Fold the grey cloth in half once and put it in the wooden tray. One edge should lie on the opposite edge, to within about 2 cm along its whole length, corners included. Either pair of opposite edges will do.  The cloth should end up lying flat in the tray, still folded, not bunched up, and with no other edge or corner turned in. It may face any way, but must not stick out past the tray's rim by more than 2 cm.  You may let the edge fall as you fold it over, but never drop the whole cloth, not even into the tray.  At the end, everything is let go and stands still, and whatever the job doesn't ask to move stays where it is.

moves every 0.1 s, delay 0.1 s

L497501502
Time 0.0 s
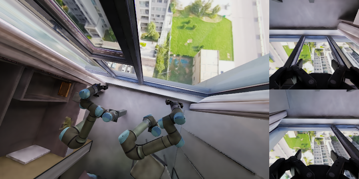C578 R566746264511588547403500524087 L385747308512589545403500524088

L489505507500499502500
L476512515499499505500
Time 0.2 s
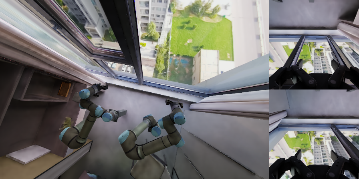C578 R566746264511588547403500524087 L385747308511589545403500524088

L461519522499498508500
L445526526498498510500
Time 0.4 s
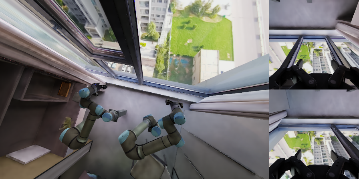C578 R566746264511588547403500524087 L380750311508589545403497523088

L431532526497497512500
L416537523494497513500
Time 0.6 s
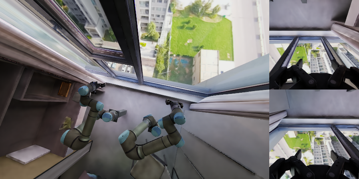C578 R566746264511588547403500524087 L369754316501590544403491522088

L404542516493497513500
L393547506491497512500
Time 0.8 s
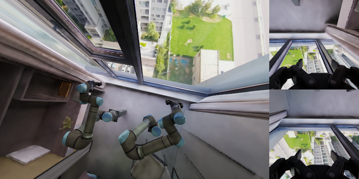C578 R566746264511588547403500524087 L353761320493591540403483520088

L387551493490497511500
L384553479489497510500
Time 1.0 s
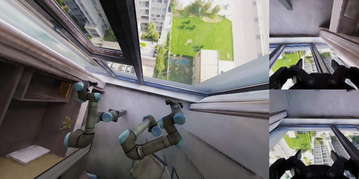C578 R566746264511588547403500524087 L334770320485593535405477520088

L386553465488498508500
L392553453488498506500
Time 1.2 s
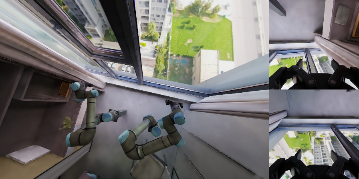C578 R566746264511588547403500524087 L307782314477594526406472520088

L401551444488498504500
L414548439489498503500
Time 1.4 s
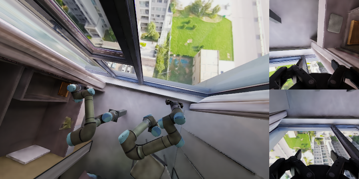C578 R566746264511588547403500524087 L293789307475595520407471521088

L428542440491499502500
L445535446492499501500
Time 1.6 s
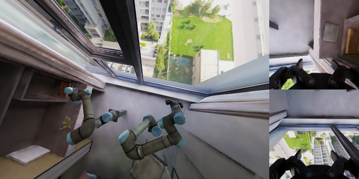C578 R566746264511588547403500524087 L274800293473596512407471522088

L461527457494500500500
L477517472496500499500
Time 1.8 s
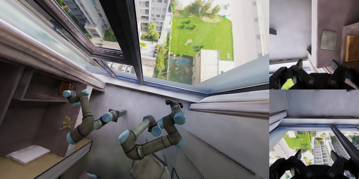C578 R566746264511588547403500524087 L266805284473596508407472523088

L490508487
L498502497
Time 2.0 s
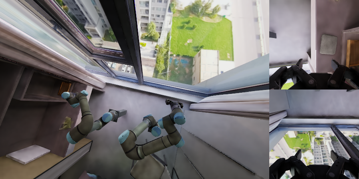C578 R566746264511588547403500524087 L264807280473596506407473523088

hold
hold
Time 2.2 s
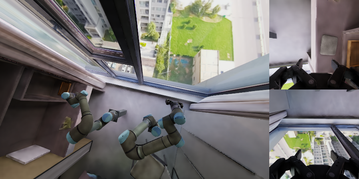C578 R566746264511588547403500524087 L264807281473596506407473523088

hold
L496504501
L485515502498502497500
L471533503496504493500
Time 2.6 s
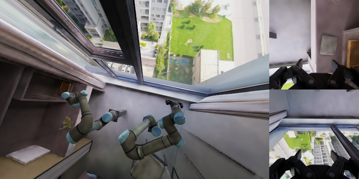C578 R566746264511588547403500524087 L262809281474596506407474524088

L458550501494506489500
L452565496494506487500
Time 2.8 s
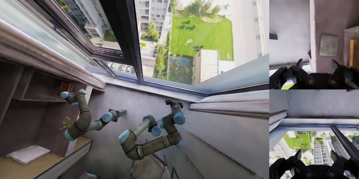C578 R566746264511588547403500524087 L257814282479598504406478527088

L450572490495506486500
L455573486497506487500
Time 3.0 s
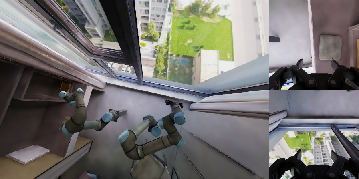C578 R566746264511588547403500524087 L248826281487599501406487531088

L464563485499505489500
L478543488500503493500
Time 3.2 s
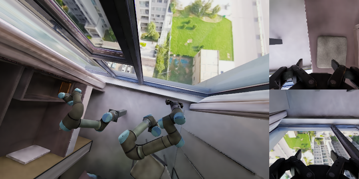C578 R566746264511588547403500524087 L240839278496600500406496535088

L490520494500501497500
L498505498
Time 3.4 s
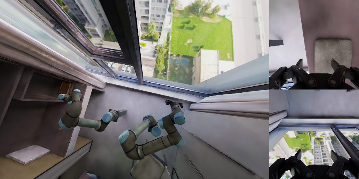C578 R566746264511588547403500524087 L236847276500600500407500537088

hold
hold
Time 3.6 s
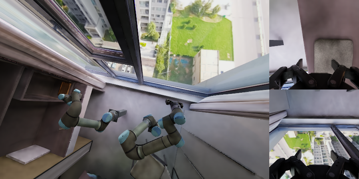C578 R566746264511588547403500524087 L236847276500600500407500537088

hold
L500501500500500500460
L500502500500500500460
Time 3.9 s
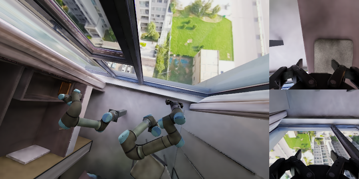C578 R566746264511588547403500524087 L236847276500600500407500537086

L499503500500500500460
L500504500500500500470
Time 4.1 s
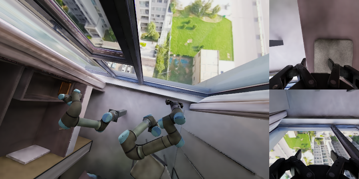C578 R566746264511588547403500524087 L236847276500600500407500537062

L500504500500500500485
L500503500500499500495
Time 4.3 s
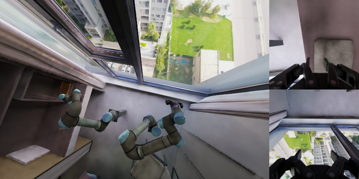C578 R566746264511588547403500524087 L236848276500600500407500537039

L500504500
L500503500
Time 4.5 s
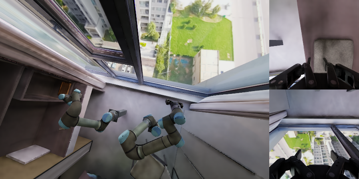C578 R566746264511588547403500524087 L236849276500600500407500536039

L500503500
L500502500
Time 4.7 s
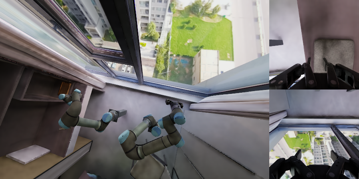C578 R566746264511588547403500524087 L236849276500600500407500536039

L500503500
L500503500
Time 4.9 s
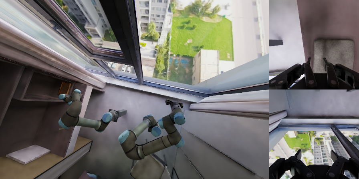C578 R566746264511588547403500524087 L235849276500600500407500536039

L501504500
L501503500
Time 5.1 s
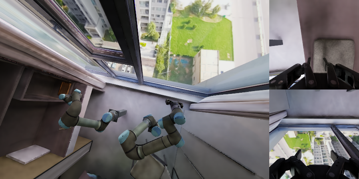C578 R566746264511588547403500524087 L235850276500600500407500536039

L501504500
L501504500
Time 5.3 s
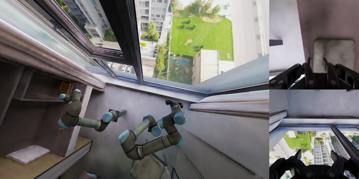C578 R566746264511588547403500524087 L235850276500600500407500536039

L500504500
L501503499
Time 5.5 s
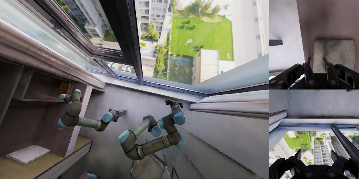C578 R566746264511588547403500524087 L235851276500600500407500536039

L501504499
L500500500
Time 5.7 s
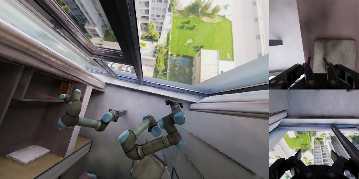C578 R566746264511588547403500524087 L235851276500600500407500536039

hold
hold
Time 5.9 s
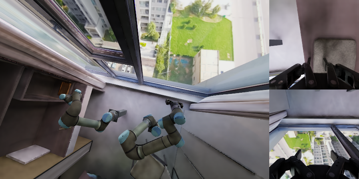C578 R566746264511588547403500524087 L235851276500600500407500536039

hold
L500500500500500500461
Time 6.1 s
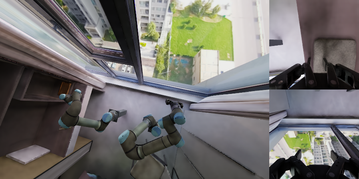C578 R566746264511588547403500524087 L235851276500600500407500536040

L500500500500500500461
L500500500500500500463
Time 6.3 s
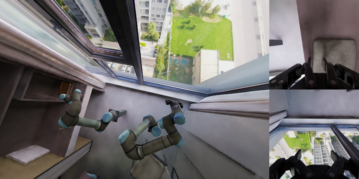C578 R566746264511588547403500524087 L235851276500600500407499536023

L501501499500500500477
L501502499500500500491
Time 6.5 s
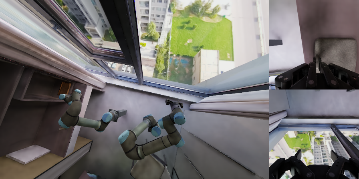C578 R566746264511588547403500524087 L235851276500600500407499536009

L501502499500500500492
L500501500500500500492
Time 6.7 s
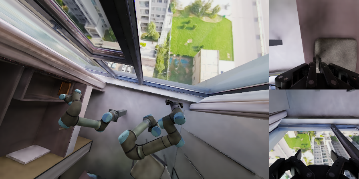C578 R566746264511588547403500524087 L235851276499600500407499536009

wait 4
L494489505
L488478511
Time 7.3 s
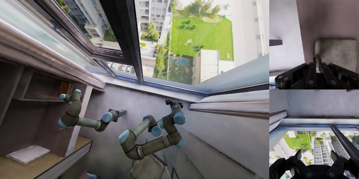C578 R566746264511588547403500524087 L235851276500600500407499536009

L480465519502499505491
L476460523503497510492
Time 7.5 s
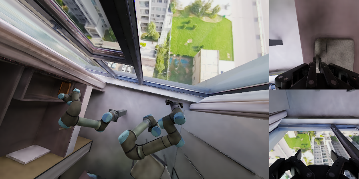C578 R566746264511588547403500524087 L233847278499600500407499536009

L472458526504496514491
L471458527504496514491
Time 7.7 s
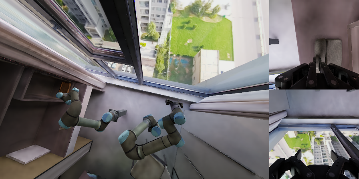C578 R566746264511588547403500524087 L227838284490599502406490533009

L470459528505497513491
L470460529505496513492
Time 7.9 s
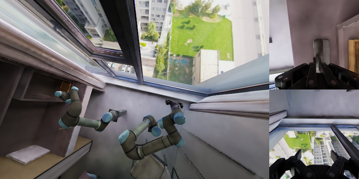C578 R566746264511588547403500524087 L222831288482598505407481531009

L469461529505496514491
L469462530505496514491
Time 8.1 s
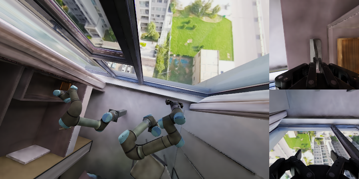C578 R566746264511588547403500524087 L217826292476597506407475528009

L469464528505497513491
L471468527504497512491
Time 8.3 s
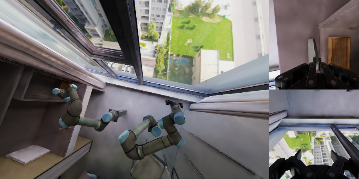C578 R566746264511588547403500524087 L212820297467594509409466525009

L477477521503497509491
L482481518502498507491
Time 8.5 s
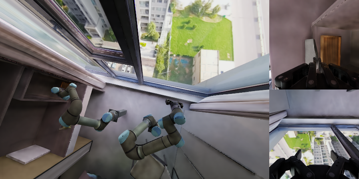C578 R566746264511588547403500524087 L206813303459591510412458522009

L490489510502499504491
L496494505
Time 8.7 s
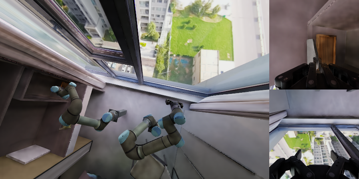C578 R566746264511588547403500524087 L204812305457590511413456521009

hold
hold
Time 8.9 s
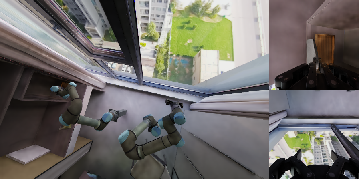C578 R566746264511588547403500524087 L203811305456589511414454521009

hold
hold
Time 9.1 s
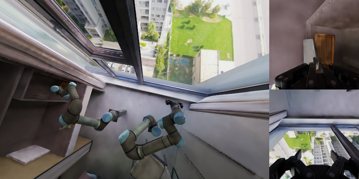C578 R566746264511588547403500524087 L203811305456589511414454521009

hold
hold
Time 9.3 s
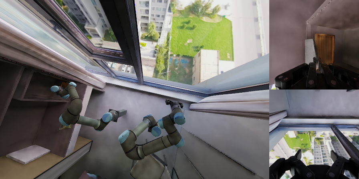C578 R566746264511588547403500524087 L203811305456589511414454521009

L494499502
L488500503
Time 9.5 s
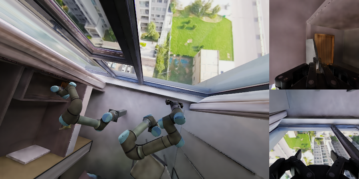C578 R566746264511588547403500524087 L203811305456589511414454521009

L484501504
L485502504
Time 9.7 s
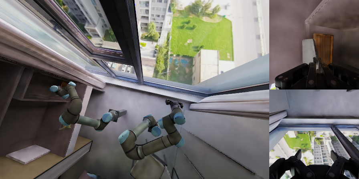C578 R566746264511588547403500524087 L200810306455589511414454521009

L485501504
L485501504
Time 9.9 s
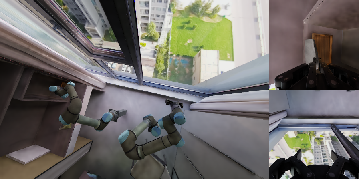C578 R566746264511588547403500524087 L198810307455589511414454521009

L484502504
L484502504
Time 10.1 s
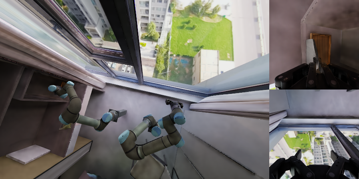C578 R566746264511588547403500524087 L195810307455589511414454521009

L484502504
L485502504
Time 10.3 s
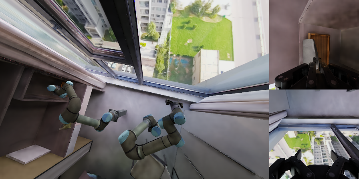C578 R566746264511588547403500524087 L192810308455589511414454521009

L484503504
L484503503
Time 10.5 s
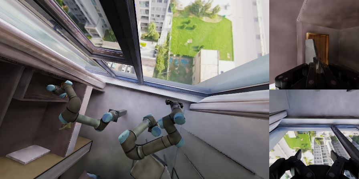C578 R566746264511588547403500524087 L189810309455589511414454521009

L484503503
L485503504
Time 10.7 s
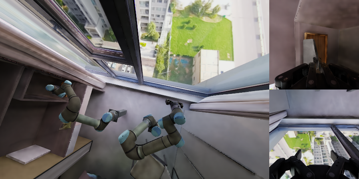C578 R566746264511588547403500524087 L186810309455589511414454521009

L485504504
L485505504
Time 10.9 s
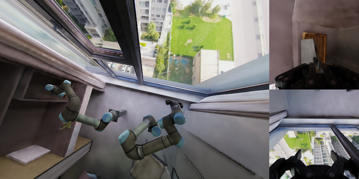C578 R566746264511588547403500524087 L184811310455589511414454521009

L485506504
L485507504
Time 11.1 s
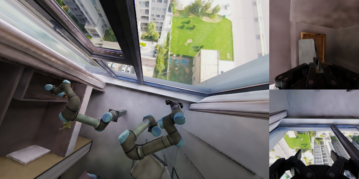C578 R566746264511588547403500524087 L180811311455589511414454521009

L485508503
L485508503
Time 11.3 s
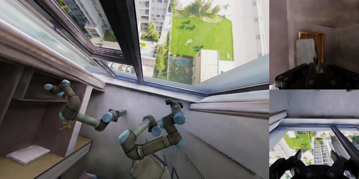C578 R566746264511588547403500524087 L178812312455589511414454521009

L486508503
L486509504
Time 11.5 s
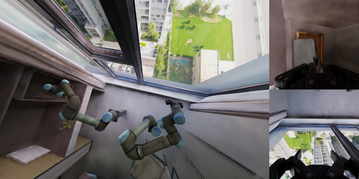C578 R566746264511588547403500524087 L175813312455589511414454521009

L487510503
L487510504
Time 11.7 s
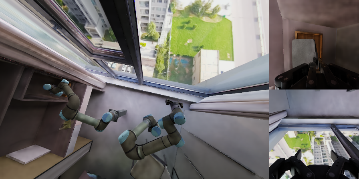C578 R566746264511588547403500524087 L173814313455589511414454521009

L487510503
L486511503
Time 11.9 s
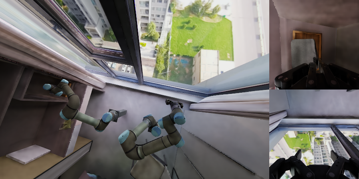C578 R566746264511588547403500524087 L171816313455589511414454521009

L486511503
L487511503
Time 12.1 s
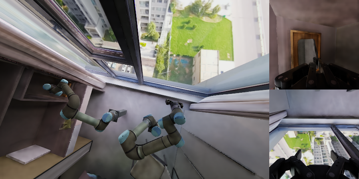C578 R566746264511588547403500524087 L167818314455589511414454521009

L487510504
L487510503
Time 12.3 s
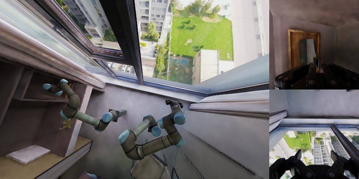C578 R566746264511588547403500524087 L166819315455589511414454521009

L486510503
L486510503
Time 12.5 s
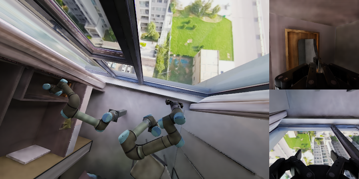C578 R566746264511588547403500524087 L163821315455589511414454521009

L486509503
L486509504
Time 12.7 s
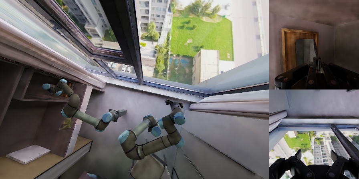C578 R566746264511588547403500524087 L161822316455589511414454521009

L486510503
L486510503
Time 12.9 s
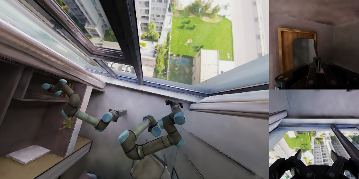C578 R566746264511588547403500524087 L157823317455589511414454521009

L493512501
L500515500
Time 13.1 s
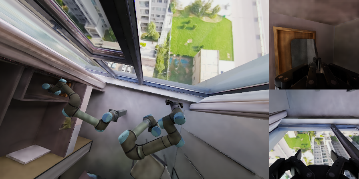C578 R566746264511588547403500524087 L156824317455589511414454521009

L509514498
L512509498
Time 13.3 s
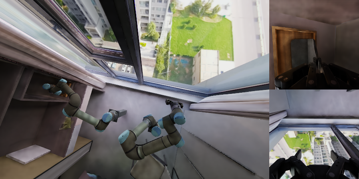C578 R566746264511588547403500524087 L156828316456589511413454521009

L515504497
L514505497
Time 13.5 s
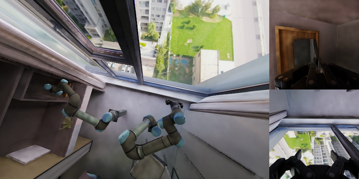C578 R566746264511588547403500524087 L158829316456589511413454521009

L515505497
L514505498
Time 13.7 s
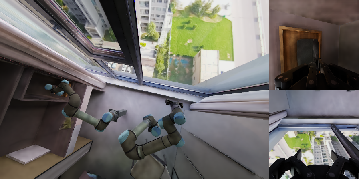C578 R566746264511588547403500524087 L162830315456589511414454521009

L513506498
L511507498
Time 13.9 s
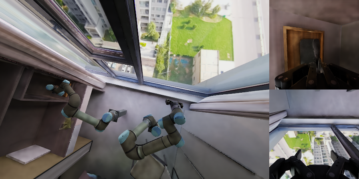C578 R566746264511588547403500524087 L164831315456589511414454521009

L509508498
L508506498
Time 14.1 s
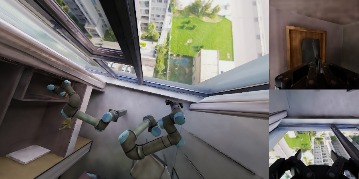C578 R566746264511588547403500524087 L166833314456589511414454521009

L507506499
L507505499
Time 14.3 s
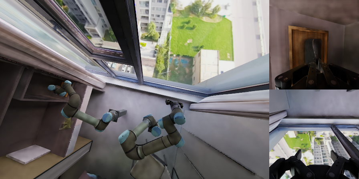C578 R566746264511588547403500524087 L167834314456589511414454521009

L506505499
L505505499
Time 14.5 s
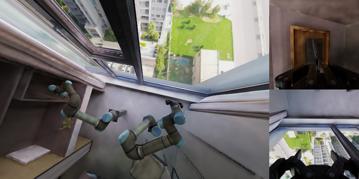C578 R566746264511588547403500524087 L168835314456589511414454521009

L505504500
L504504500
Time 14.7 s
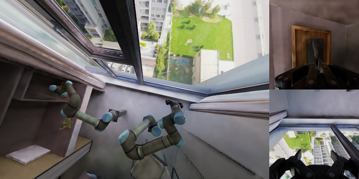C578 R566746264511588547403500524087 L169836313456589511414454521009

L504502500
L503503500
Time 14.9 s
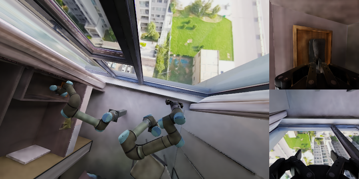C578 R566746264511588547403500524087 L170837313456589511414454521009

L503503500
L503503500
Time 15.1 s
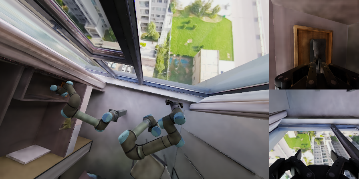C578 R566746264511588547403500524087 L170837313456589511414454521009

L503502500
L503501500
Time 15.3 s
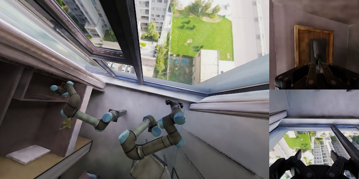C578 R566746264511588547403500524087 L171838313456589511414454521009

L502502500
L502502500
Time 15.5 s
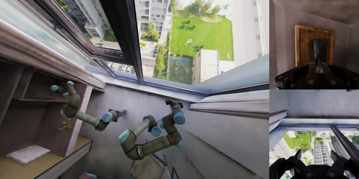C578 R566746264511588547403500524087 L171838313456589511414454521009

L502502500
L502502500
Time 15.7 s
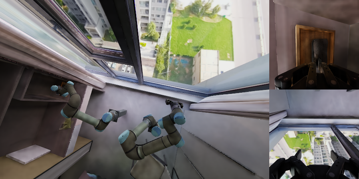C578 R566746264511588547403500524087 L172839313456589511414454521009

L502501500
L502501500
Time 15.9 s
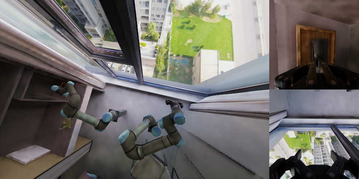C578 R566746264511588547403500524087 L172839313456589511414454521009

L502501500
L502501500
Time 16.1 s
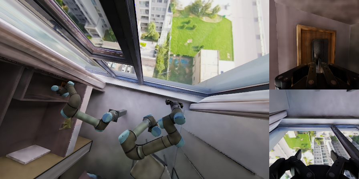C578 R566746264511588547403500524087 L172839313456589511414454521009

L502502500
L502502500
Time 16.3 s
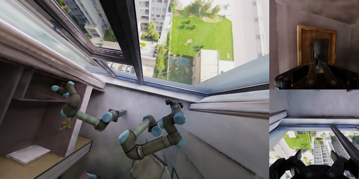C578 R566746264511588547403500524087 L173840313456589511414454521009

hold
hold
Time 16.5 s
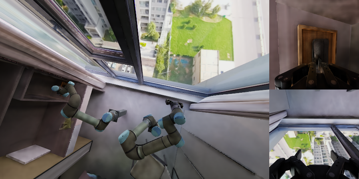C578 R566746264511588547403500524087 L173840312456589511414454521009

hold
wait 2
L500499500500500500514
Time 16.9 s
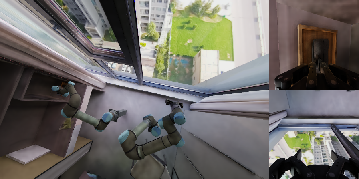C578 R566746264511588547403500524087 L173840313456589511414454521009

L500499500500500500513
L500498500500500500516
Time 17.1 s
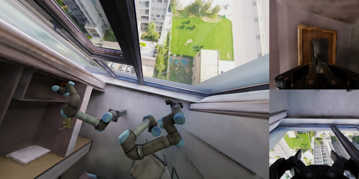C578 R566746264511588547403500524087 L173840313456589511414454521014

L500498500499500500506
L503483500499500500508
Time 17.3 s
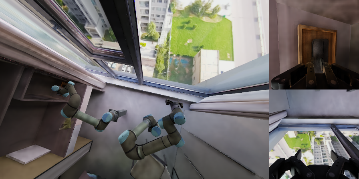C578 R566746264511588547403500524087 L173840313456589511414454521025

L505469499500500500506
L509457498501500500536
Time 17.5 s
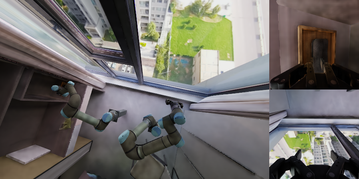C578 R566746264511588547403500524087 L173836313456589511414454521028

L512459496500500500531
L517460495500500500540
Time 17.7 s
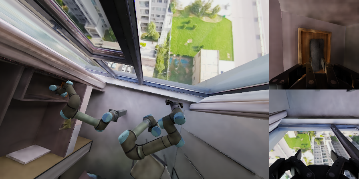C578 R566746264511588547403500524087 L175829312456589511414454521039

L520461495500500500540
L523462494500500500530
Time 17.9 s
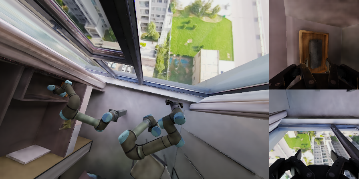C578 R566746264511588547403500524087 L178821311455589511414454521063

L524462495500500500518
L515476496500500500506
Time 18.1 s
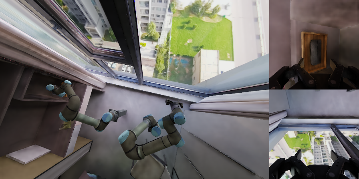C578 R566746264511588547403500524087 L182814310455589511414454521084

L506490498
hold
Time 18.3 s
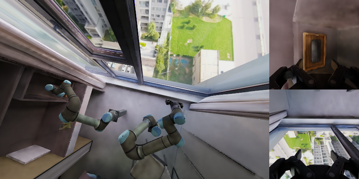C578 R566746264511588547403500524087 L185809310455589511414454521088

hold
hold
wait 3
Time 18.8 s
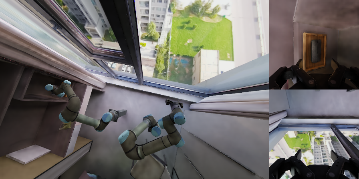C578 R566746264511588547403500524087 L185810310455589511414454521088

hold
hold
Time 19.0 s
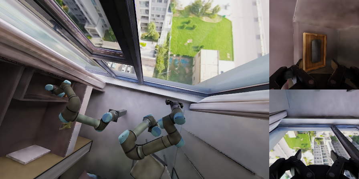C578 R566746264511588547403500524087 L185810310455589511414454521088

hold
hold
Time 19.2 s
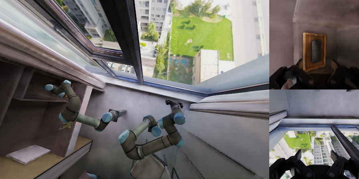C578 R566746264511588547403500524087 L185810310455589511414454521088

hold
hold
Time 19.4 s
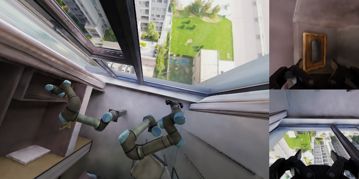C578 R566746264511588547403500524087 L185810310455589511414454521088

hold
hold
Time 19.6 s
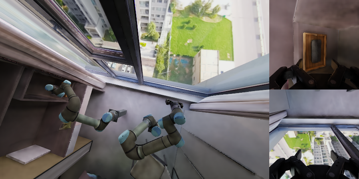C578 R566746264511588547403500524087 L185810310455589511414454521088

hold
hold
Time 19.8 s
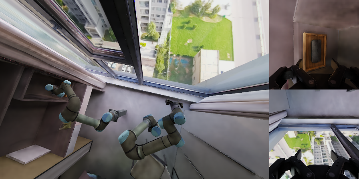C578 R566746264511588547403500524087 L185810310455589511414454521088

hold
hold
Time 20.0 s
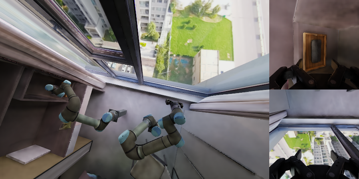C578 R566746264511588547403500524087 L185810310455589511414454521088

done
